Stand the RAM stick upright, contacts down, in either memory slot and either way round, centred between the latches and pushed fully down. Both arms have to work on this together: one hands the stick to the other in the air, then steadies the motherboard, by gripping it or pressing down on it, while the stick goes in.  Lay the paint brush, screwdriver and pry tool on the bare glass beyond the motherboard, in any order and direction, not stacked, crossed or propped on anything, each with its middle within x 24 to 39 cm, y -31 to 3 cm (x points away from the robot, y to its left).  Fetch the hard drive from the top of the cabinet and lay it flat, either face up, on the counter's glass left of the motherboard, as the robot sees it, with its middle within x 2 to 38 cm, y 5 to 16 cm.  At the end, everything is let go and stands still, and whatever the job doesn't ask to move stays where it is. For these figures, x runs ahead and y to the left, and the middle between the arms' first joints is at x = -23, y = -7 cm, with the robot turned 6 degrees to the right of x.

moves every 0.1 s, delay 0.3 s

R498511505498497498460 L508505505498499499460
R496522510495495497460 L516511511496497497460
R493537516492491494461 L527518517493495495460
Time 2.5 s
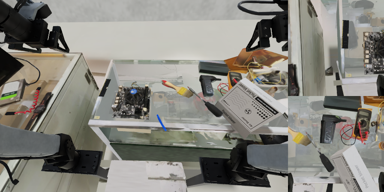C552 R588555336502587549600500496098 L424557346506589546600498492098

R491545520491488492482 L532524520492492495479
R489555521490485490491 L540529521491489495488
R487561520489483488500 L545532520490487495500
R484566516489481486500 L553535517490485496500
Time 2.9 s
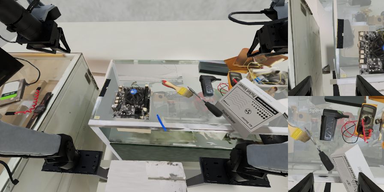C552 R586563338501590543600498501046 L430560349508591541600495491045

R483569513490480485500 L557538514490483498500
R484564507491481485500 L561540507491482500500
R487559504492482486500 L561541503492481501500
R490548502494484487500 L559542496494481502500
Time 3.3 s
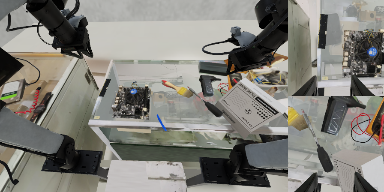C552 R580584342503596528598491520042 L448570354510595531600490498039

R492542499495485488500 L558542491496481503500
R494532497497488490500 L556542484497481504500
R496525496497490492500 L555541480499481505500
R498518497498492494500 L551542474500481506500
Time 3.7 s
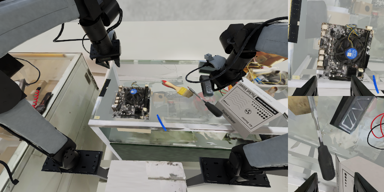C552 R574606340511598517590482541042 L473585353506597522599492510039

R498514498498493495500 L548543470501482506500
R499510498498495496500 L542541466503483506500
R499506498498497497500 L538540465504483506500
R500504497498498497500 L530536467505485506500
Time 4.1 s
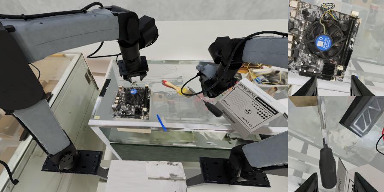C552 R572612339515597517585478548042 L494598343499598520598497520039

R500503496498498498500 L524533469506486505500
R500503496498498498500 L515528474506487505500
R501504495497498498500 L510524476506489505500
R501504495497498498500 L504519484505491505500
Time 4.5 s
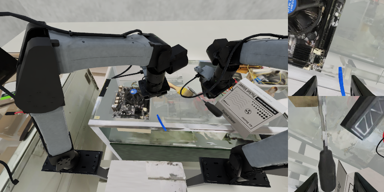C552 R572613340516597517584477549042 L507608332495597522596498528039

R500504495497498498500 L499515489504492505500
R500504495497498498500 L495512493503494505500
R500504495497499498500 L494511494503495505500
R500504495497498498500 L493512494502496506500
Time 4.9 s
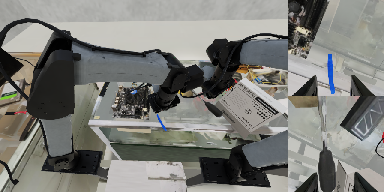C552 R572613340517597517584477549042 L514614324494596526594497534039

R500504495497499499500 L493513492502497506500
R500503495497499499500 L492511494502498507500
R500503495497499499500 L491509497501498506500
R500503495497499499500 L490507500501498506500
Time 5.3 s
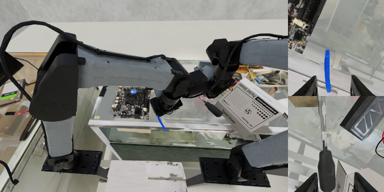C552 R572613340517597517584477550042 L516616322493596527592495538039

R500503495497499499500 L489506501501499506500
R500503495497499499500 L489506500501499506500
R500503495497499499500 L489506501501499506500
R500503496 L489506500501499506500
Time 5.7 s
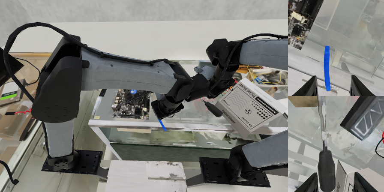C552 R572613340517597517584477550042 L517617320493596528592495539039

R500502496 L489506501501499506500
R501501498 L488506500501500507500
R501500498 L488506500501500507500
L488506500500500507500
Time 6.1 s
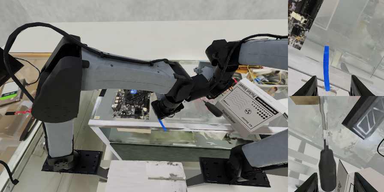C552 R572614339517597516583477550042 L517617320493596528592495539039

L488506500500500507500
L488506500500500507500
L488506500500500507500
L488506500500499507500
L488506500500500507500
L489505499500500506500
L490503499500500505500
L490503499500500505500
L490503500500500505500
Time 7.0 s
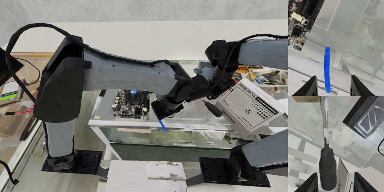C552 R572614339517597515583477551042 L516618320492596528592496539039

L490503499500500505500
L490503499500500505500
L490503499500500505500
L490503500500500505500
L490503499500500505500
L491502499500500505500
L492502499500500504500
L492502500500500504500
L492502500500500504500
L493502499500500504500
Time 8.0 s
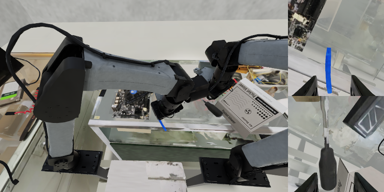C552 R572614339518597515583477551042 L516618320491595528592497539039

R500512500 L493513496500500504500
R501525499 L493523493500500504500
R501533500 L494530493500500504500
R501532504 L498529493
R500523509504500500500 L501521496
R500517511505500500500 L502516499
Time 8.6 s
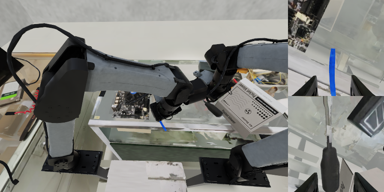C552 R573618336518598513583478551042 L514621319489595528592500539039

R500514511504500500500 L502515500
R500514509503500500500 L500515500
R500514507 L499514500
R500512506 L499512500
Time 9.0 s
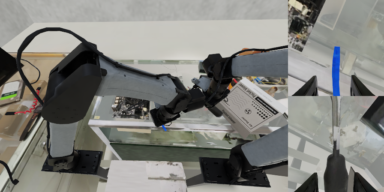C552 R573626336518597513583478552042 L514628318488595528592500539039

R500510506 L499510500
R500507506 L498511500
R500505505 L497512500
R500503504 L497511499
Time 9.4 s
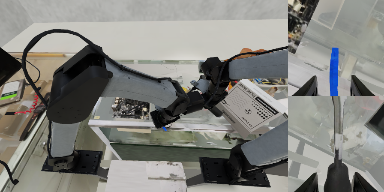C552 R573630337518597514583477552042 L515631318489595528592500539039

R500503503 L497508499
R501503502 L497507499
R501503502 L497507500
R500503502 L497507500
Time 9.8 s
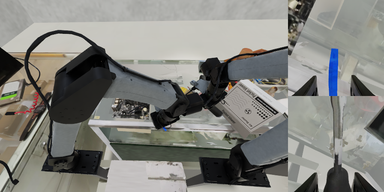C552 R573630337518597515583477551042 L515633318489595528592499539039

R500503502 L497507499
R501503502 L497507499
R501503502 L497507499
R501503502 L497507499
R500502503 L497507499
R500502503 L497507499
R500502502 L497507499
R500501502 L498507499
R500501503 L498507498
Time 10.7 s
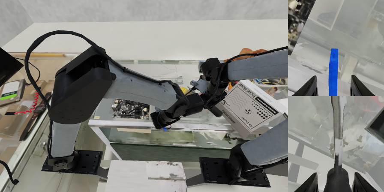C552 R573631337518597515583477551042 L515633318489595529592499539039

R500501503 L497507498
R500501502500500500469 L497507498498499501462
R500501502500500500469 L497506498498499501462
R500501502500500501482 L500504498499499500483
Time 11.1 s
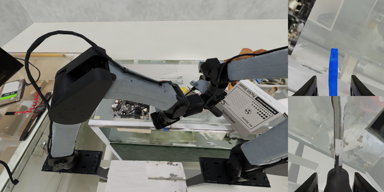C552 R573631337518597515583477551042 L515633318489595530592499538039

R500501502500500501482 L500504498
R500501502500501501482 L500504498
R500501502 L500504498
R500501502 L501502499
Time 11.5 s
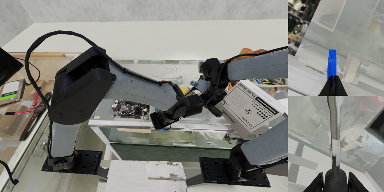C552 R573631337518597515582476552029 L514633318487594530592500538002

R500501502 L502499499499500499499
R499501502 L502499499
R499501502 L503496500
R499501502 L504494500
R499501502 L504494500
R499501502 L505494500
R499501502 L505494500
R499501502 L505494500
R499501502 L505494500
L505494500
L505494500
L504494501
L502495501
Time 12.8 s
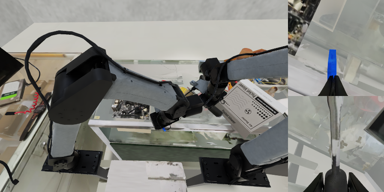C552 R573631338519597515582476552029 L514633318487594530592500539002

L500496500
L499497500
L499497500
L499497501
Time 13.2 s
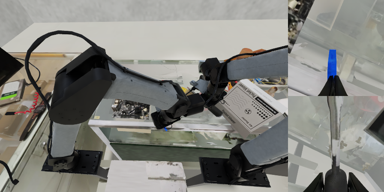C552 R573631338519597515582476552029 L515632318489595530592499539002

L499497500
L499497500
L498497500
L498497500
L498497500
L498497501
R499487501 L499484501
R499473502 L500470501
R498457504 L499456504
R498445506 L495446506501501500499
R493447520502499499490 L487443520501503500499
R487456531501498499490 L482443533501505500499
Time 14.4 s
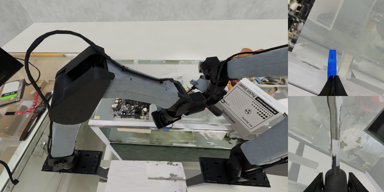C552 R572629338517597514583478552029 L516629318488595529592499539002

R481469547500497499490 L479452554500508500499
R475481556498496498490 L480462566499511501499
R471489561498496498490 L481473573499514501499
R469491564499496498490 L483481574499516501499
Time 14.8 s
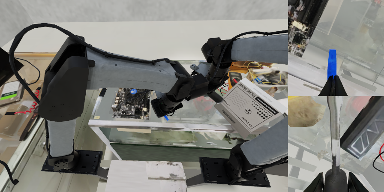C552 R570615350516597518583476551029 L515616325490595530592498539002

R469497559500496498490 L481494573499518502499
R471502553499497498490 L478503572498518503499
R476510540498497498490 L474504572499518502499
R481515531498498498490 L473500573501518501499
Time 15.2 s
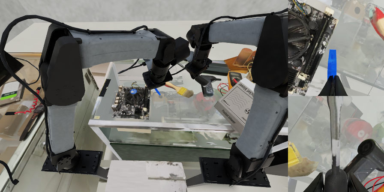C552 R558615377515597520580477555029 L507607354493595531595496532002

R488519515497498498490 L471501571503518500499
R492521507497499497490 L471505570505518500499
R495517500498499498490 L475516563504517500499
R496513500 L480524558504516500499
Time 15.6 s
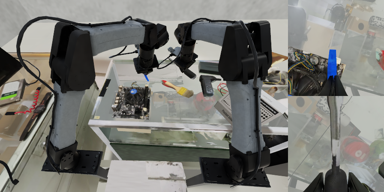C552 R552623391515597519579477557029 L496609377494595529597499522002

R496507501 L489529547504514500499
R496507500501499498490 L495531539504512499499
R497504498 L502528528503510499499
R497502498 L505526522503507498499
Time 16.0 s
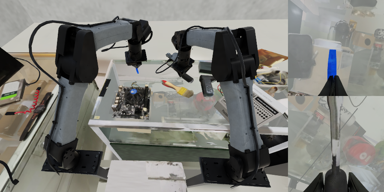C552 R552630391515598516579478557029 L486616393495595530599501513002

R497502497 L506521516503505498499
R497502497 L505517513503503498499
R497502497 L504513511503502498499
R497502497 L503513509503502499499
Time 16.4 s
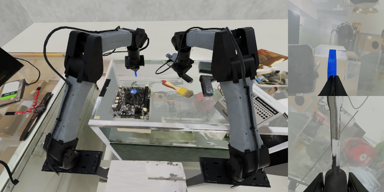C552 R551631391515597517579478557029 L484627399496596528600502506002

R497502497 L502509507503502499499
R497502497 L501506506
R498502497 L500504505
R499502497 L500503505
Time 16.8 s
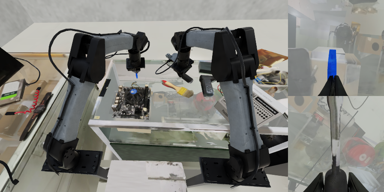C552 R551631391516597517579477557029 L485632400497596529600501505002

R499502497 L500503504
R499501497 L500503504
R499501497 L499503503
R499501497 L499502503
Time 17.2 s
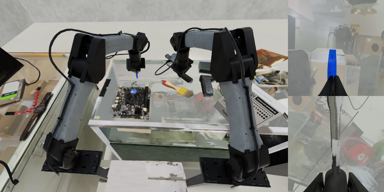C552 R551631391518597518578475557029 L485632401498596530600501504002

R499501497 L499502502
R499501497 L499502502
R499501497 L499502502
R499501497 L499502502
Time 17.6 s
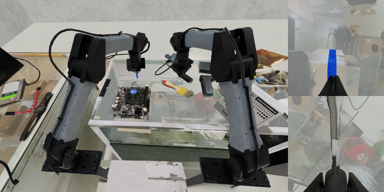C552 R551631391518597518578475557029 L485632401498595530600501504002

R499501498 L499502502
R499501498 L499502502
R499501498 L499502502
R499501498 L499501502
R499501498 L499501502
R499501498
R499501498
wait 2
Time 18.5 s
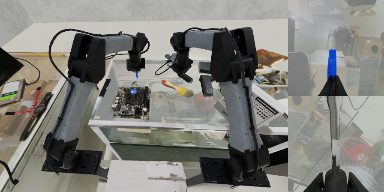C552 R551631391518597518578475557029 L485633402498595531600501503002

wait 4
R499496499499500501514 L500495500500500500527
R500492499499500501514 L501490500500500500527
R500492499499500501512 L501490500500500500519
R503489504 L501490500
R504476508505500498500 L502476503503500498500
R504463511508500498500 L503463504506500497500
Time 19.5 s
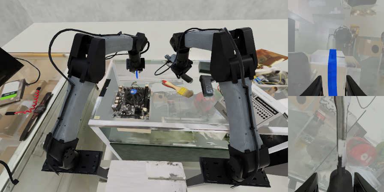C552 R550632390516598515578478558041 L485633401498595530600501503028

R504448512511500499500 L502446505509500495500
R503433514514500500500 L500430506512499494500
R499421509516498505500 L489418503512499494500
R495413504518495509500 L478415501511498495500
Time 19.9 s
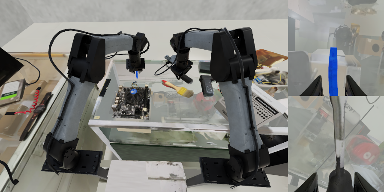C552 R550632388515598513578480559042 L485632401498595530600501503028

R490425495517492514500 L463417494507497497500
R488443488514489517500 L453420488505497499500
R486463486513487519500 L442428483503497500500
R484472488514486521500 L435434480502498500500
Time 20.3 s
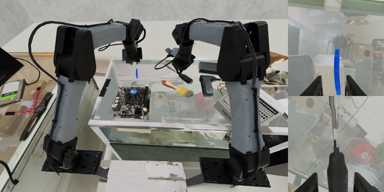C552 R548618387508598519579482559042 L481614403502592539600496505028

R484474488517485522500 L426448482500498501500
R484471491520485523500 L422460484499498502500
R484473495522486521500 L421474485498499502500
R484478500522487520500 L422482483497500502500
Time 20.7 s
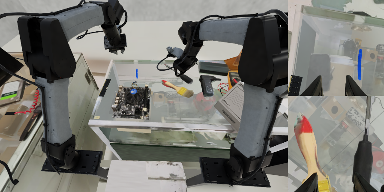C552 R542615375487597519574497567042 L462595401500591542599495510028

R488482507521490515500 L424484481498500501500
R492484512519493512500 L425482479499500501500
R496478519518496507500 L428480475500501501500
R500472522517497504500 L430478472501501501500
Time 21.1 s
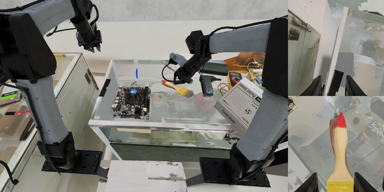C552 R537617365464591521566508575042 L433592399495593537598498518028

R502468523516499502500 L432479467501501501500
R504469520515499501500 L433480463501501500500
R506471519514500500500 L436480458502501500500
R506472518513500500500 L439481455502501500500
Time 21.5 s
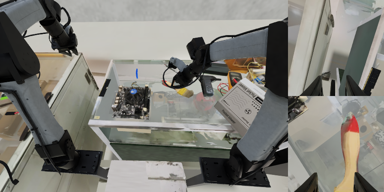C552 R534620364456587523562510578042 L405592392492594533597500524028

R507473516512500500500 L443481452502501500500
R507474516512500500500 L445481451503502501500
R507474516512500499500 L447484453503502501540
R507474516511501499500 L449487454503502501540
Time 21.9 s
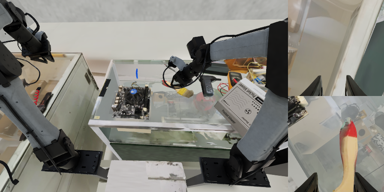C552 R534619365455586525561509579042 L377591377491595530595500530028

R507474515511501499500 L453490465503502501540
R507474515511501499500 L457494474503502501531
R507474515511501499500 L464498485503503501522
R507474515511501499500 L469502491502503501507
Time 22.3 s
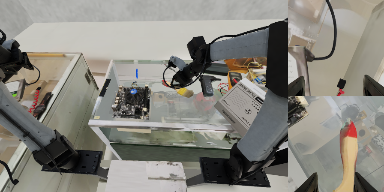C552 R534619365455586525561509579042 L358591362490595529594500535072

R507474516511501499500 L478501494502503500500
R507477515510501499500 L483496497503503501500
R506484513508500499500 L492492500503503501500
R504490510506500498500 L498489503503502501500
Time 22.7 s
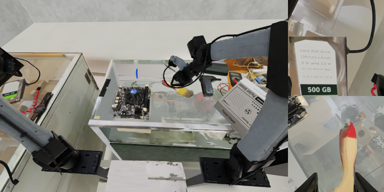C552 R534617366454585527561507579042 L344595354489595528593500536098

R504491510506500498500 L501489505503502501500
R503491510505501499500 L502490506503502500500
R503491509505501499500 L503490505503502500500
R503491509505501499500 L503490505503501500500
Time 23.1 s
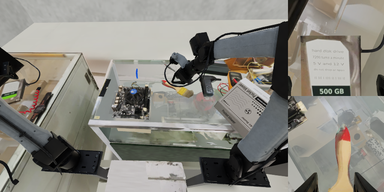C552 R535615366454584530561505579042 L341595352489595528594501535098

R503491509505501499500 L503490505503501500500
R504491509505501499500 L503490505503501500500
R504492508505501499500 L503490505503501500500
R504492508504501499500 L503490504
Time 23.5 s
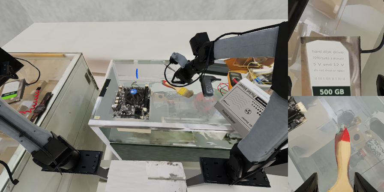C552 R535615367454584530561505579042 L341595353489595529594501534098

R504492508504501498500 L502490504
R504492508504501498500 L502491504
R504492507504501498500 L502491503
R504492507504501498500 L502492503
R504492508504501499500 L502492503
R504492508504501498500 L502492503
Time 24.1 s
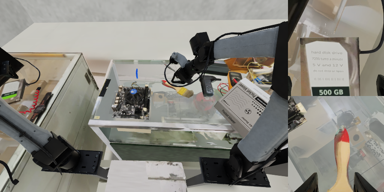C552 R535615367454584530561505579042 L341595353489595529594500534098

R504492507504501498500 L502492503
R504492508504501498500 L502492503
R504492508504501499500 L501492503
R504492507504501498500 L501494502
R504492507504501498500 L502496501
R504492507504501498500 L502498500
R504492508504501498500 L502498500
R504492508504501498500 L502498500
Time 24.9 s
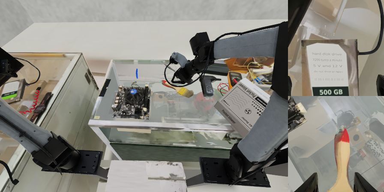C552 R535615367454584530561505579042 L341593354489595531594500534098

R503492507504501499500 L502498500
R503492507504501499500 L502498500
R503492507504500499500 L502498500
R503493507504500499500 L501498500
R503493507504501499500 L501498500
R503493507504501499500 L501498500
R503493507504501499500 L501498500
R503493507503501499500 L501498500
R503493507503501499500
R503493507503501499500
R503493507503501499500 L500498499
R503493507503501499500
R503493506503501499500
R502494505503500499500
R502496503 L501498500
R501498502 L501498500
R501498502
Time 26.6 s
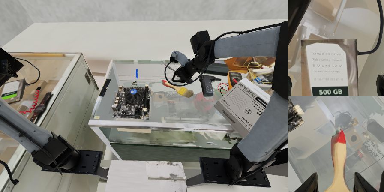C552 R535613368455583532561503579042 L341593354489595531594500534098

R500498502
R500498502
R502511501501501500500 L498506498
R503524501 L496514497500499500500
R504524500 L496513498
R504532498499502499500 L494513499
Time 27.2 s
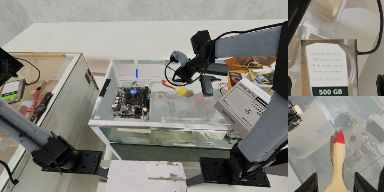C552 R535613369455583533561502579042 L341593354489595531594499534098

R503534499 L491510500
R503538498 L492512499
R503534496497501499500 L493509499
R503530497497501499500 L493509500
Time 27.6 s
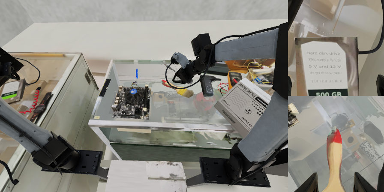C552 R536616369455582536562499579042 L342597353491595530594499534098

R502526498 L494508500
R501527497497501500500 L495509500
R502529495496501500500 L495509499
R502526494496501499500 L495506499
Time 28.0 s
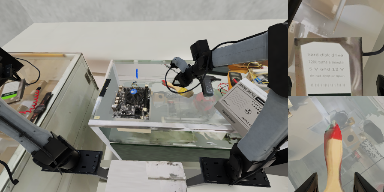C552 R537622370455581537562499578042 L341599353490595530594499534098

R502525494496501499500 L495504500
R501524494496501500500 L495503499
R501527493496501500500 L495502499
R501526492495501499500 L496502499
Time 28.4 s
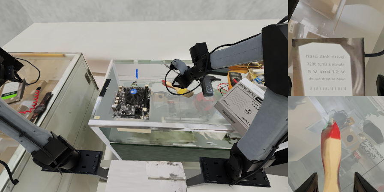C552 R537624370455581537562498578042 L341601353490595530594499534098

R501523492495501499500 L496502499
R501519493496501499500 L496502499
R501518493496500500500 L496502499
R501518492495500500500 L496503499
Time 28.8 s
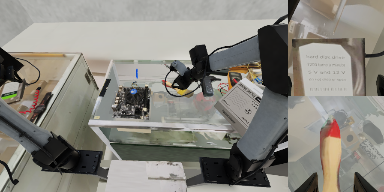C552 R537627370456581537563498578042 L341601353490595530594499534098

R501518492495500500500 L496502499
R501519492495501500500 L497502499
R500518492495500500500 L498502499
R501519491495500500500 L498503499
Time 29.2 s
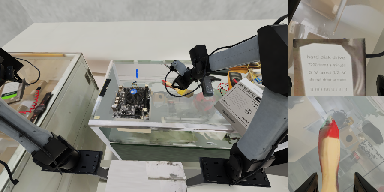C552 R537627370456581538563498578042 L340601353490595531594499534098

R501519491495500500500 L498502499
R500519491495500500500 L498502499
R500519491495500500500 L498502499
R500519491495500500500 L497502499
R500519491495500500500 L498502499
R500519491494500500500 L498502499
R500516492495500500500 L498502499
R500509494497500500500 L498502499
R500504496 L498502499
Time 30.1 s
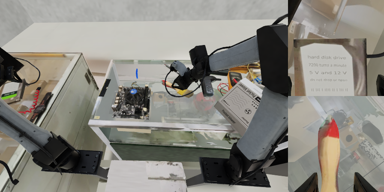C552 R537629370456582537563499578042 L340601353490595531594499534098

R499504497 L498501499
R499503497
R499503497
R499503497
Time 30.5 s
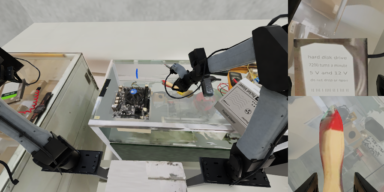C552 R537630369456583535563500578042 L340602353490595531594499534098

R499503497
R499503498
R499502498
hold
R499501499
R499502499
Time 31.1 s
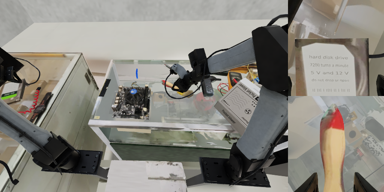C552 R537631369456583535563500578042 L340602353489595531594499534098

R499501499
R499501499
R499501499
R499502499
R499502499
R499501499
R499502499 L499506500
R499502499 L499512499
L499513498
L499513499
L498509501
L499510501
L500509501
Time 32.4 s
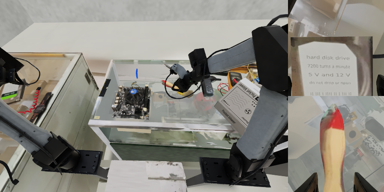C552 R537631369456583535563500578042 L340605352490595530594499535098

L500510501
L499509501
L500510501
L500508500
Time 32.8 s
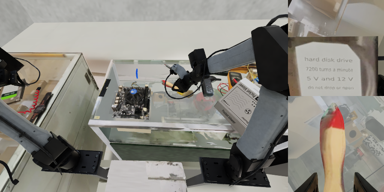C552 R537631368456583535563500578042 L340607352489595531594499535098

L500506500
L500504501
L501504500
L501505500
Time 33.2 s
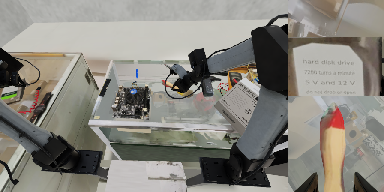C552 R537631368456583535563500578042 L339608353489594531594500534098

L501505500
L501505499
L501505499
L502505500
L502505499
L502505499
L502505499
L501504500
L501504500
L501504500
R500499500500500500473 L501504500499500499475
R500499500500500500473 L501503500499500499475
R501500500500500500485 L501503500499500500485
R501501498499501499490 L500503500499500500485
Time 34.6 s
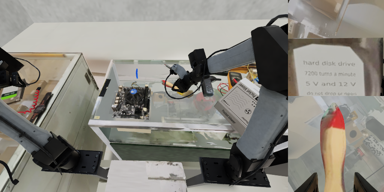C552 R537631368456583535563501578030 L339609353489594531594500534088

R501501498499500499490 L501503500499500500485
R501501498499500499491 L501503500
R502501498 L501503500
R502501498 L501504499
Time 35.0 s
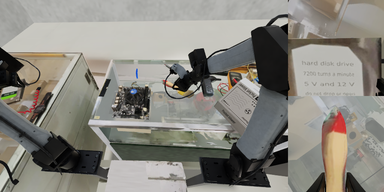C552 R537631369455582535563500578025 L339609353489594531594500534088

R502501498 L501503499
R502501498 L500503499
R501501498 L501503500
R501501498 L501504499
R501501498 L501503500
R501501498 L500503499
R501501498 L500503500
R501488499 L500490500
R502474500 L499477501
R501458501 L502462503
R499442504 L503450507
R491434518504500500490 L517459519
R484435528505500500490 L534474528
R473449542503500500490 L555487537
R464466550 L564486542
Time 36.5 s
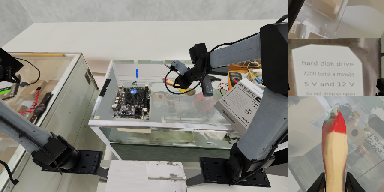C552 R537623368456584532563503578024 L339599353489594531594500534088

R457489555499500499490 L567482539502497502490
R455504555498501498490 L564477538504495504490
R457514548 L562478535506494505490
R460518544500501499490 L562480535507493505490
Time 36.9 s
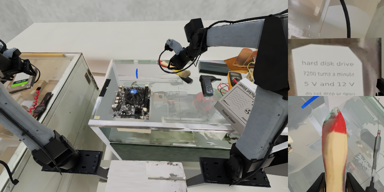C552 R526607387453581537561499579024 L361600366495596527596497529088

R471525532 L562485537507493504490
R481531524 L560488541507493504490
R490531515500502498490 L558493546508493504490
R493527514502502498490 L556498549507492504490
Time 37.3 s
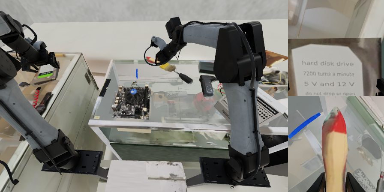C552 R512615402453581534560501580024 L386600377495596527596497528088

R493517514504501499490 L554506552506492504490
R493510514505501500490 L552512555505492503490
R493505513506501500490 L553514553506492503490
R493504512506501500490 L555513550507492503490
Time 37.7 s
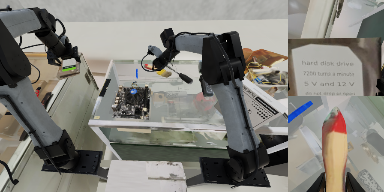C552 R511629402456585529561505579024 L409601389495596529596497527088

R494503509505501500490 L559512544508493503490
R495502507504500499490 L562512541508494503490
R496502505 L560512534508494503490
R496501504 L556511530508494503490
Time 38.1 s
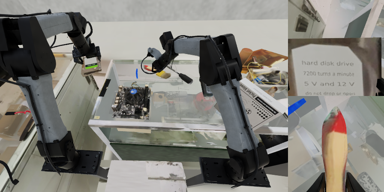C552 R510631404455584531561503579024 L427609400494596528596498528088

R497501504 L546510524508493503490
R496501504 L538510521508493503490
R496501504 L524513519506494503490
R496501504 L513517517505494503490
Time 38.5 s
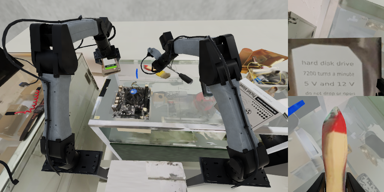C552 R510631404455583532561503579024 L451618407494595530596498527088

R496501504 L502516517504494503490
R497501504 L497513515504495504490
R497501504 L497508514504496504490
R498501503 L498504515505497503490
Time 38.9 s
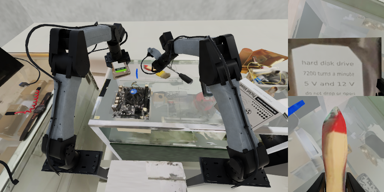C552 R510631404455583532561503579024 L459627408493596528596499529088

R499501503 L498501513505497503490
R499501503 L497501511504498503490
R499501502 L498500509504498503490
R499501502 L498500509503498503490
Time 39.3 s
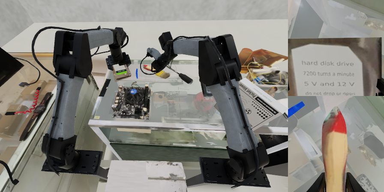C552 R510631405455583533561501579024 L459630409492596528595499530088

R499501502 L498500509503498503490
R499501502 L497500508503498503490
R499501502 L498500508503498503490
R499501502 L498500508503498503490
R499501502 L498500508503498503490
L498500508503498503490
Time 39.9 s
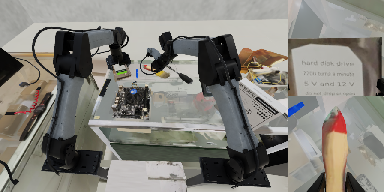C552 R510631405456583533561501579024 L459630409492595529595499530088

L498500508503498503490
L498500507503498503490
L498500505502498502490
L498499502
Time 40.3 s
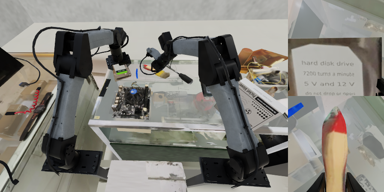C552 R509631405456583534561500579024 L458630410491595530595499531088

L498499501
L498499501
L498499501
L498499501
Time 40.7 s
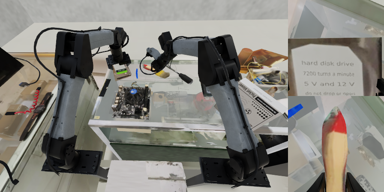C552 R509631406456583534561500579024 L458630411490595531595499532088

L499499501
hold
L499499501
L498499501
L498499501
R500496499499500500533 L499494500501500501514
R499492499499500500533 L501490499501500501511
R500491499500500501522 L501490500501500501510
R499487500 L501491498
R499474502503500502500 L502482497502500500500
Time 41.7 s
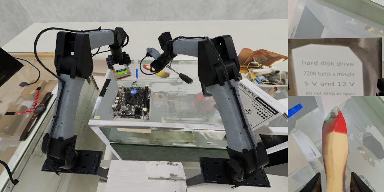C552 R509632406456583533561501579045 L458630411490594531595500533093

R498462503505500503500 L502472496503500499500
R497446503507501504500 L502458496506501498500
R496432503509501505500 L501444495508501498500
R492419493506505509500 L496442482504505498500
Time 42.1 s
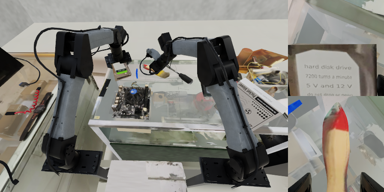C552 R509632405456584533561501579056 L458628413489594533594500533098

R488411484503508511500 L490450468497508500500
R483413467496513515500 L481470446487514502500
R478420454490517517500 L475485431480518503500
R474432441484521520486 L469497418475521502500
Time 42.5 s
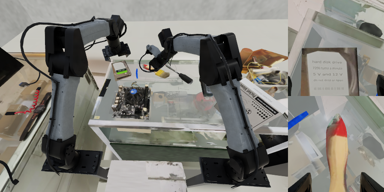C552 R508621404455582536564502577056 L458610412491590542595495531098

R471438435482524523486 L468500414474523501500
R471444431480527525492 L474504414476524499500
R471446433480529526500 L480506416477524498500
R474449439481529527500 L486514425480522497460
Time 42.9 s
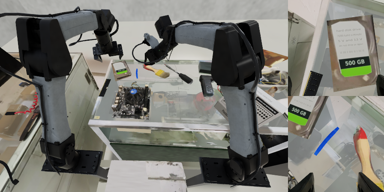C552 R500606388450580533574520564043 L448606394493596527599503517098

R478453444482528526500 L489520435482519496460
R485459451484526524500 L492525448485515496476
R488462457485524523500 L495527459488512496500
R492466465488520520500 L498522471492509496500
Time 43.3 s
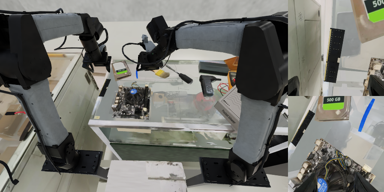C552 R492598365444578528581546536043 L441609373495599510600505497059

R494468470490517518500 L500517477495507496500
R497470479494514515500 L501507484497505496500
R498472484496511513500 L502502487498503496500
R499473492499508510500 L503498489498502496500
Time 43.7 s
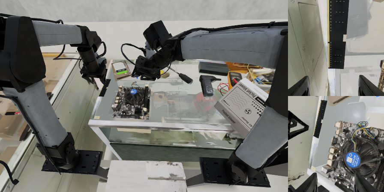C552 R488595351438574527578561511043 L438618364496600501599504488056

R501475497502505508500 L502498487498501496500
R502476499504503507500 L502499486497501496500
R502477499504502506500 L502499486497501496500
R502476499505502505500 L502499486496501496500
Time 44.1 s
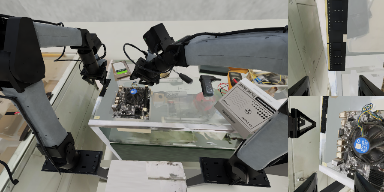C552 R487594347436572527575566500043 L438618364496600502599504486056

R502475500505501505500 L502500485496501496500
R502476500505501505500 L502500485496501497500
R502475500505501505500 L502500485496501497500
R502475500505501505500 L503500485496501497500
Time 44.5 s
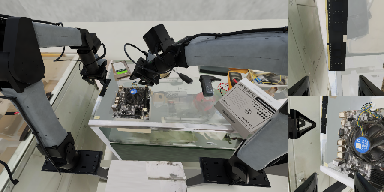C552 R487594347436572527575566499043 L438618365496600502599504486056

R502475500505501505500 L503500485496501497500
R502475500505501505500 L503500485496501497500
R502476500506501505500 L503499485496501497500
R502478500505501505500 L502500485496501497500
R502485500504501503500 L502499487497501497500
R502494500 L502499489497501497500
R502498500 L502499489497501497500
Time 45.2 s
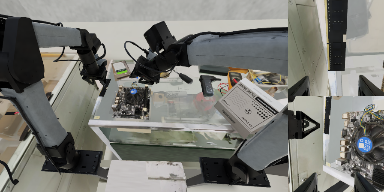C552 R487590347434569529573569501043 L438618364497600502599503486056

R502498500 L502500490497501498500
R502498500 L501499490497500498500
R502498500 L501500490497500498500
R502498500 L501499490497500498500
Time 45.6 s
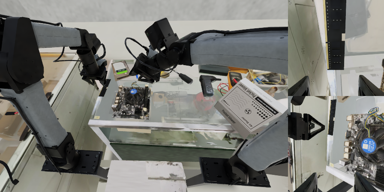C552 R487589347434569530572569501043 L439618364498600502599503486056

R502497500 L501499490497500498500
R501496501 L501499490497500498500
R500496501 L501499490497500498500
R500497501 L501499490497500498500
R500497501 L501500490497500498500
R500497500 L501500492
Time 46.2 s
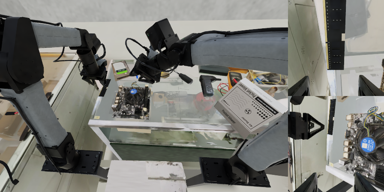C552 R488589347434569530572569501043 L439618364498600502599503486056

R500497500 L500501494
R500497500 L500501497
R500497500 L500501497
R500497500 L500500498
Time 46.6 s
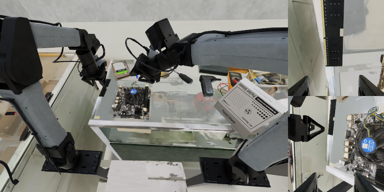C552 R488589347434568530572569501043 L439618362499600500599501486056

R500498500 L500500498
L500500498
L500500498
L500500498
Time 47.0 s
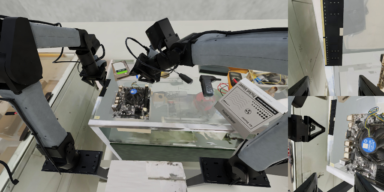C552 R488588347433568530572570501043 L439618362499600500599501486056

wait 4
L499513497500500500491
L498523496500500500491
L498523498501500500495
L499521504
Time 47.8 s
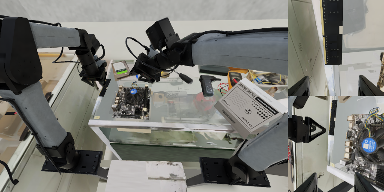C552 R488588347433568530572570502043 L439618361500600499599500486054

L501520509504500500500
L501521508503500500500
L501516507
L501517506
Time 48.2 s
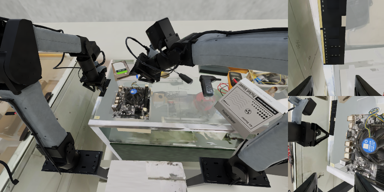C552 R488588347433568531572570502043 L438625358499600498599500486048

L501518505
L500520504
L500519503
L500519503
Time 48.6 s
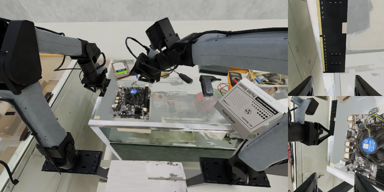C552 R488588347433568531572570502043 L438627359500600500599500486048

L500519503
L500519502
L500517502
L500514502
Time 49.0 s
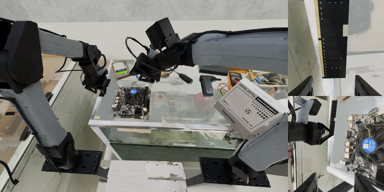C552 R488588347433568531572570502043 L438629359500600500599500486048

L500512502
L500512501
L500512501
L500510500
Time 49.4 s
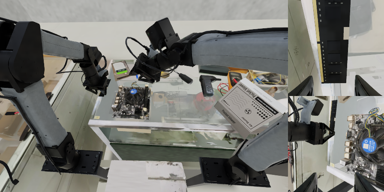C552 R488588347433568531572570502043 L438631359500600501599500486048

L500507501
L500507501
L500506500
L500507500
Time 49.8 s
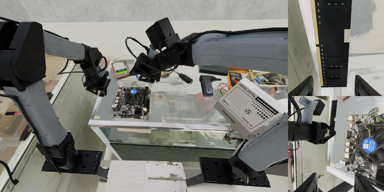C552 R488588347433568531572570502043 L438632359500600500599500486048

L500507500
L500507500
L500506500
L500506500
L500506500
L500505500
L500505500
L500504500
L500504500
L500504500
L500503500
L500503500
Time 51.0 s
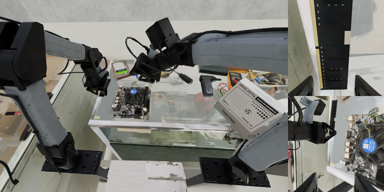C552 R488588347433568531572570502043 L438633359500600500599500486048

L500503500
L500502500
L500502500
L500502500
L500502500
L500502500
L500502500
L500502500
L500502500499500500478
L500502500499500500478
L499502500500500501487
L500502499500500500495
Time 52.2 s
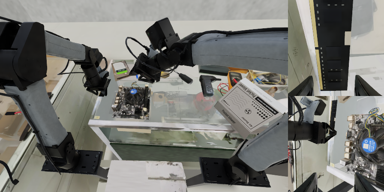C552 R488588347433568531572570502043 L438633360500600500599500486043

L500502499499500500495
L500502499499500500495
L501498499500500500506
L501494499
L501494499
L501494500
L501494501
L501494501
L501494501
L501494501
L501494501
L500494501
L500494501
L500495501
L500495502
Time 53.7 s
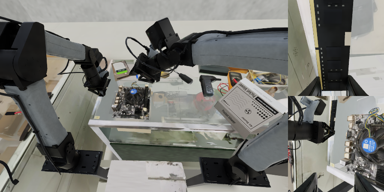C552 R488588347433568531572570502043 L438633360500600500599500486030

L500495502
L500495502
L501481504
L501468506
L502449507
L502437505503500499500
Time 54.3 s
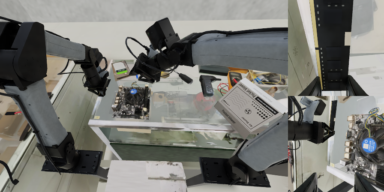C552 R488588347433568531572570502043 L438633359499600499599500486030

L515433493504498493500
L527435481503495487500
L542452470502493480500
L552465469502492475500
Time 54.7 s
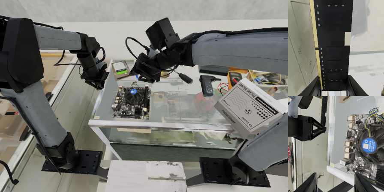C552 R488588347433568531572570502043 L439619363500600502599500486030

L556478469501492472500
L557486468500492470500
L556487469499492469500
L555484471500493468500
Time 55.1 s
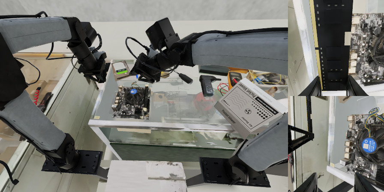C552 R488588347433568531572570502043 L450603355516598507598484491030

L553480473499494468500
L550479473499496468500
L543480476498498472500
L536481478498499475500
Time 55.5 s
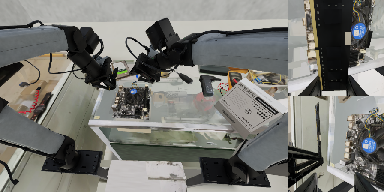C552 R488588347433568531572570502043 L466600341544590505590456499030

L528483485498499480500
L522486489499500483500
L516490495500500488500
L511492499502501491500
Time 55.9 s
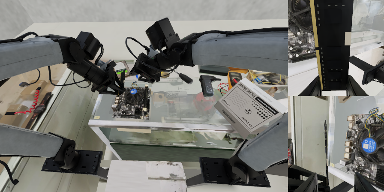C552 R488588347433568531572570502043 L475597333560580502580440503030

L508494501503501493500
L507494502503501494500
L506495502503501495500
L505495502503501495500
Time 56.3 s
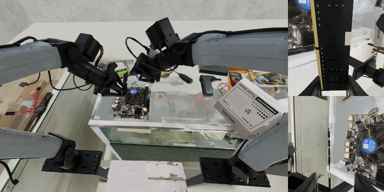C552 R488588347433568531572570502043 L478595330567575501574434506030

L505495502504501495500
L505495502504501495500
L505496502503502496500
L505496502503502496500
L505496502503502496500
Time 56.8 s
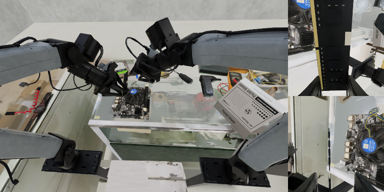C552 R488588347433568531572570502043 L479595330567574501574433506030

L505496502503502496500
L505496502503502496500
L505496502503501496500
L504496503503501496500
L503497502503501497500
L502498501502501498500
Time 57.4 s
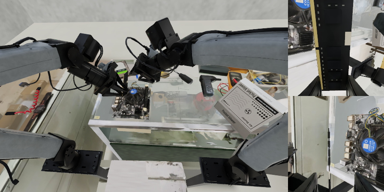C552 R488588347433568531572570502043 L479594330568573501573432506030

L502499500
L502499500
L502499501
hold
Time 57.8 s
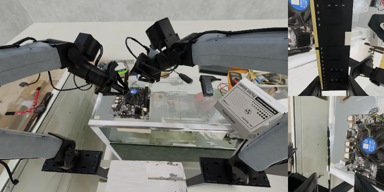C552 R488588347433568531572570502043 L480594331569572502572431505030

hold
hold
hold
hold
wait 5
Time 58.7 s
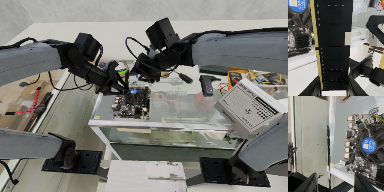C552 R488588347433568531572570502043 L480594331570571502571430504030

R492502498500500502500
R486503496500500503500
R485504495499500503500
R486507498
R489511502
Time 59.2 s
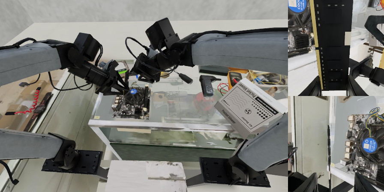C552 R487588346433567530571570502043 L480594331570571502571430503030

R490514504
R492513503
R493512503
R493511503
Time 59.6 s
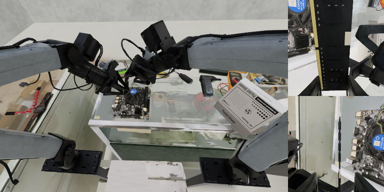C552 R482589344431566530569572503043 L480594331570571502571430503031

R493513503
R493514503
R495512503
R497509503
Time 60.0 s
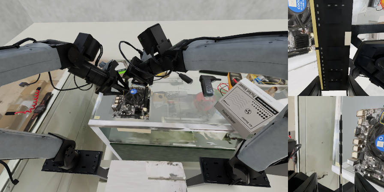C552 R480590344431566530569572503043 L480594331570571502571430503031

R499508502
R499508502
R499508502
R499508502
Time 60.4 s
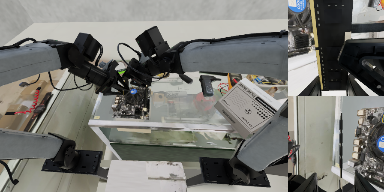C552 R479591345431565530569572503043 L480594331570571502571430503031

R500508502
R499508502
R500508502
R500508502
R499508502
R499508502
R499508502
R500508502
R500508502
R500507501
R500506501
R500506501
R500506501
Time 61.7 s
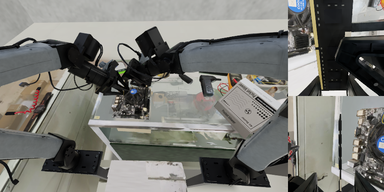C552 R479592345431566530569572502043 L480594331570571502571430503031

R500506501
R500505501
R500505501
R500505501
R500504501
R500504501
R500504501
R500504501
R500504501
R500504501
R500502500
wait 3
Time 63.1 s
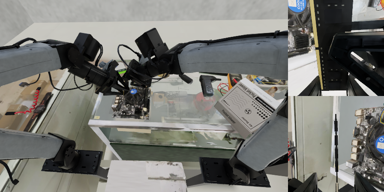C552 R479593345431566530570572501043 L480594331570571502571430503031

R500500500500500500460
R500499500500500501460
R500499500500500501479
R499498501
R499498500
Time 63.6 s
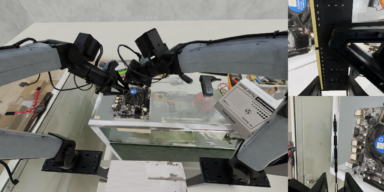C552 R479594345432567530570571501012 L480594331570571502571430503031

R499498501
R499497501
R499497501
R499497501
R499497501
R499497501
R499497501
R499497501
R500498501
R500498501
R500498501 L500499500501500500514
R500498502 L500499500500500500512
R500498501 L500499500500500500508
hold
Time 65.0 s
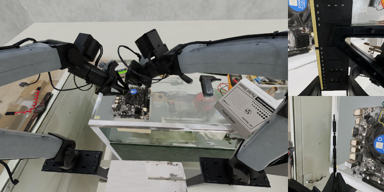C552 R479594345432566530570572501003 L480594331570572502571430504034

hold
hold
hold
hold
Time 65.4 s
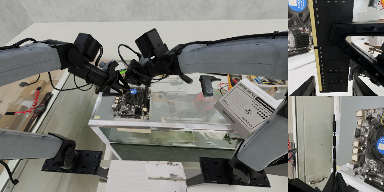C552 R479593345431566531569572501003 L480594331570571502571430503043

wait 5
L491491501
L482483501
L476491507504504507460
L474505511507508514460
R504506505500502492498 L477523512508513521480
R508514509499504485498 L477537515508514526500
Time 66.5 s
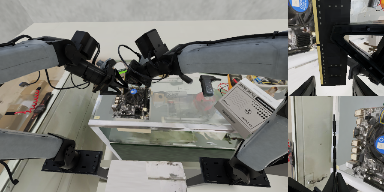C552 R479594345431566530569572501003 L477591332570572503572430504032

R513518513499506480498 L476541518509516528500
R516522514499506476498 L475539519510517529500
R521524510499506474498 L475538521510518529500
R523524508499505472498 L474538521509519528500
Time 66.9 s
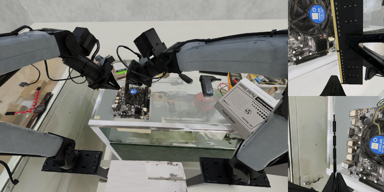C552 R480595346436571531574567499003 L472595336558581502581442491000

R526522505499505471498 L476539519507517525500
R527520504499504470498 L479539517507515522500
R530519503499503470498 L485537513506510515500
R532518501499502469498 L488538509504507511500
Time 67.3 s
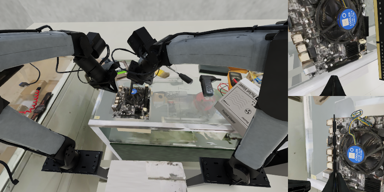C552 R486601351458585533589546494003 L466608341534594499590467471000

R533521500498501469498 L490536503502504507500
R533523499498501470498 L492533501501502506500
R526527498499500477498 L494523501501501504500
R520530498500500483498 L495516502501501504500
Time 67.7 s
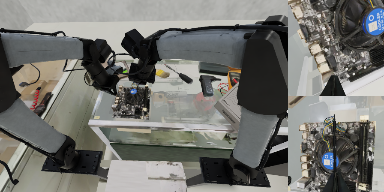C552 R492605352482593533597522492003 L463617344524597501590478462000

R513527498500500489498 L495512501500500504500
R509528498500500492498 L495511499499500504500
R505521499501501494498 L494512497498500504500
R503514500501501496498 L494512497498500504500
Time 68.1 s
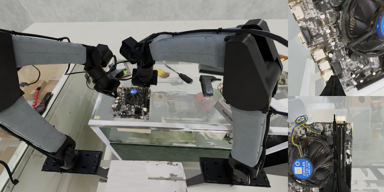C552 R498611352496595531600507493003 L463619345524597503589479461000

R501508500501501497498 L494512496498500504500
R502507500501501497498 L494511496498500504500
R503507499501501496498 L494511496498500504500
R503507498500501496498 L494512495497500504500
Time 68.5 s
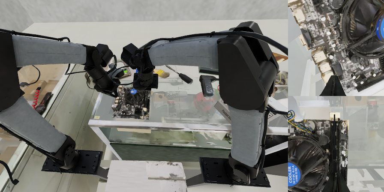C552 R499616352499595531600504493003 L463619345524597504589479461000

R503507498500501496498 L494512496497500504500
R503507498500501496498 L494511496497500504500
R503507498500501496498 L494511496498500504500
R503507498500501496498 L494510496498500504500
R503507498500501496498 L494510496498500504500
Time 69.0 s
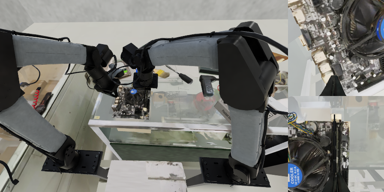C552 R499615352498595532600504493003 L463620345524597504589479461000

R503507498500501496498 L494510496498500504500
R503507498500501497498 L494510496498500504500
R503505498 L494510496498500504500
R503502499 L495510496498500504500
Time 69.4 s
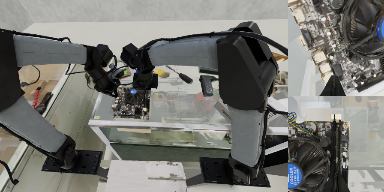C552 R499616352499595532600503493003 L463620345524597503589479461000

R503502499 L496507497498500503500
R502501499 L498504499
R502501499
R502501499
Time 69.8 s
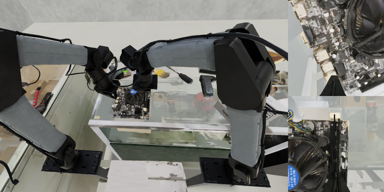C552 R499617352501595532600501493003 L462622344522598502590481461000

R502501499
R502501499
R502501499
R502501499
R502501499
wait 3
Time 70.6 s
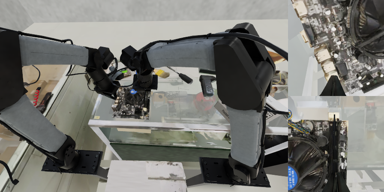C552 R499617352501595532600501493003 L462622344521598501590482461000

hold
R500505500 L500505500
R500510500501501501498 L499511500
R499509501 L499511500
R497509502 L499511500
R495506505503500503498 L499509502
R495505505502500503498 L499506502
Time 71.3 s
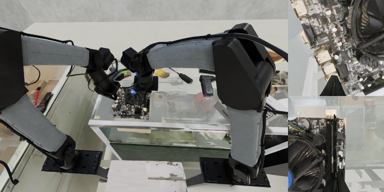C552 R500619351503595531600500492003 L462624344520598501590482461000

R496506504 L499507501
R495506504 L499507501
R495507504 L498507501
R496506503 L498508501
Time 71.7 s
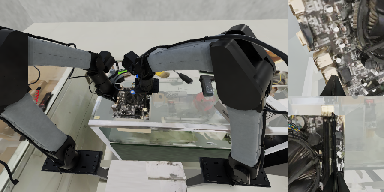C552 R500622351502595532600501491003 L462627344520598501590482461000

R496504503 L497508501
R497501503 L497508501
R497501502 L497508501
R497501502 L497508501
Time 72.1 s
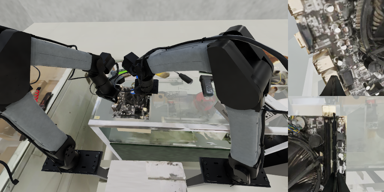C552 R500623351502595532600501491003 L462629344520598501590482460000

R497501502 L497508501
R497500502 L497508501
R497500502 L497508501
R497501502 L497508501
R498501502 L497508501
R498501502 L497508501
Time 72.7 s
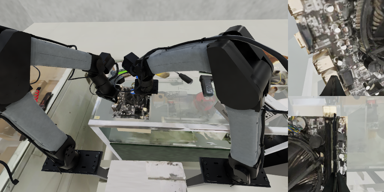C552 R500623351501595532600502491003 L462629344521598501590481460000

R498501501 L497508501
R498501501 L497508501
R498501501 L497508501
R498501501 L497508501
R498501501 L497508501
R498501501 L497508501
R498501501 L497508501
L497508501
L497508501
L497508501
L497508501
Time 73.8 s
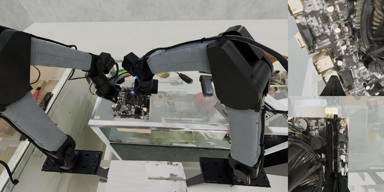C552 R499623352501594533600502491003 L462629344521598501590481460000

R499502500 L497508501
R499504500 L497508501
R499507500 L497508501
R500508499 L497508501
R500506499 L497508501
R500504499 L497508501
L497508501
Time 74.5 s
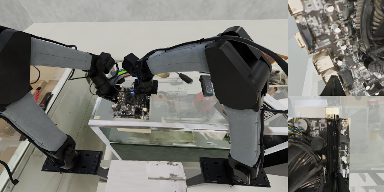C552 R499625352501594533600502492003 L462629344521598501590481460000

L497508501
L497508501
L497508501
L497508501
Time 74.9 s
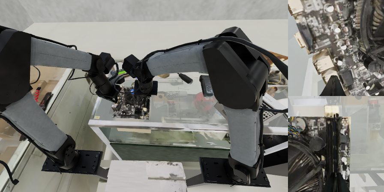C552 R499626352500594533600502492003 L462629344521598501590481460000

L497508501
L497508501
L497508501
L497508501
L497508501
L497508501
R500502500 L497509501
R500504500 L497510501
R500505500 L497510501
R500506500 L497510501
R499507500 L497510501
R499507500 L497510501
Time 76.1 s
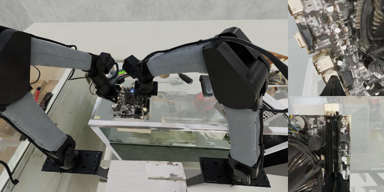C552 R499627352500594533600503492003 L462629344521598501590481460000

R499507501 L497510501
R499507501 L497510501
R499506500 L497510501
R499506500 L497510501
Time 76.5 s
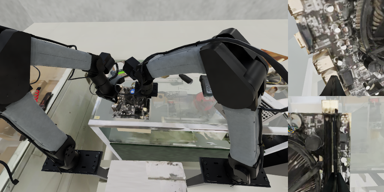C552 R499628352501595533600502492003 L462629344521598501590481460000

R499506499 L497510501
R499506499 L497510501
R499505499 L497510501
R499506499 L497510501
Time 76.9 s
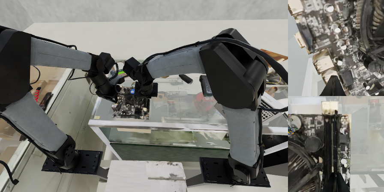C552 R500628352501594533600502492003 L462629344521598501590481460000

R499505499 L497510501
R499505499 L497510501
R499505499 L497510501
R499505499 L497510501
R498505499 L497510501
R499505499 L497510501
R499505499 L498510501
R499500499499499500514 L497505501
R499496499499500500511 L497499501
R499495499499500500509 L497499501
R500494500 L497500501
R499481502 L496486502
R499468504 L495473503
R502455504 L493456503
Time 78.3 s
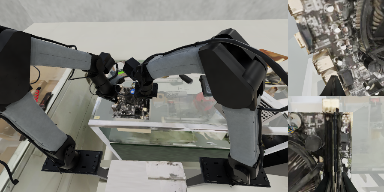C552 R499629352500595532600503492014 L462629344521598501590481460000

R506448503 L492443503
R522446499500500501540 L478444497502500499540
R536442497501500502540 L464451489500500500540
R554443498501500506528 L453463479498500501540
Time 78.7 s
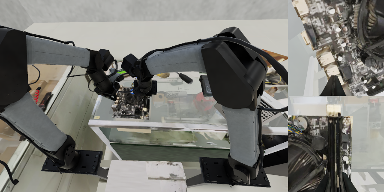C552 R499625352501595531600502492014 L461623345520598501590482460000

R567451495499499507508 L452468475498502500521
R569463489498497508500 L460471475499503499514
R564469487499496509500 L466475476500504499500
R552475482501494510500 L478480478500505499500
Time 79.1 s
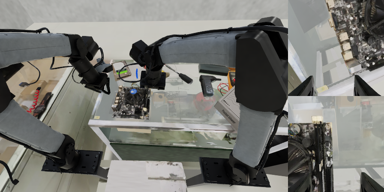C552 R510612352498595531599505488058 L450610344520598503591483463051

R543477482503493511500 L485483481500504498500
R532479485505493510500 L493487486500503498500
R525481487506493509500 L497490491500502498500
R516483491506493507500 L501492494
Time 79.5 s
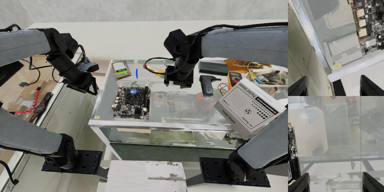C552 R534606347490596527598514485060 L438604338519598503591483462060

R511485493506494506500 L502492496
R504486497505495504500 L502492497
R501487500505496503500 L502492497
R499487501505496502500 L502492497
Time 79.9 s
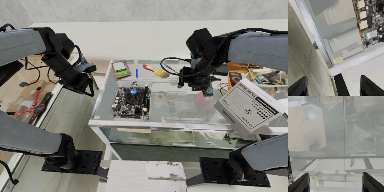C552 R543604343484595528597520487060 L436604337519598501590483461060

R500487502505497501500 L502492497
R500487501505497501500 L502493498
R501487502505498501500 L501495499
R501487502505498501500 L501497501
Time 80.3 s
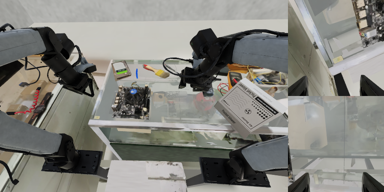C552 R543604342482594528597522489060 L437603336519598501590483460060

R501487501505498501500 L500498501
R501487501504498501500 L500498502
R501487501504498501500 L500498502
R501487501504498501500 L500498502
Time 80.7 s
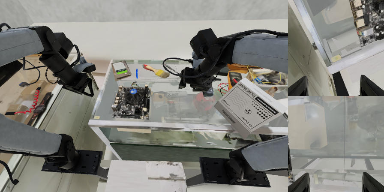C552 R543604342482594528597522489060 L437602336520598502590482460060

R501487501504498501500 L500498502
R501487501504498501500 L500498502
R501488501504499501500 L501498502
R500491501503499501500 L501498502
R500495501 L501499501
R500497501 L500499501
R500498501
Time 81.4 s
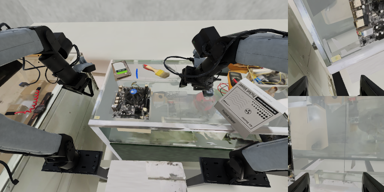C552 R543602342481593531597523491060 L437602336521598502590482460060

R500498501
R500498501
R500498501
R499498501
R499498501
R499498501
R499498501
R499498501
R499498501
R499498501
R499498501
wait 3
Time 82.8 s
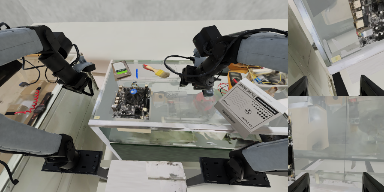C552 R543601342480593531597523492060 L437602336521598502590482460060

hold
hold
hold
hold
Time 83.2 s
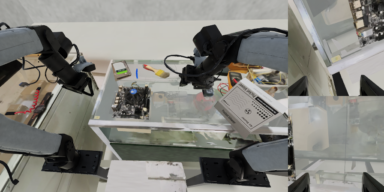C552 R543601343480593532597523492060 L437602336521598502590482460060

done
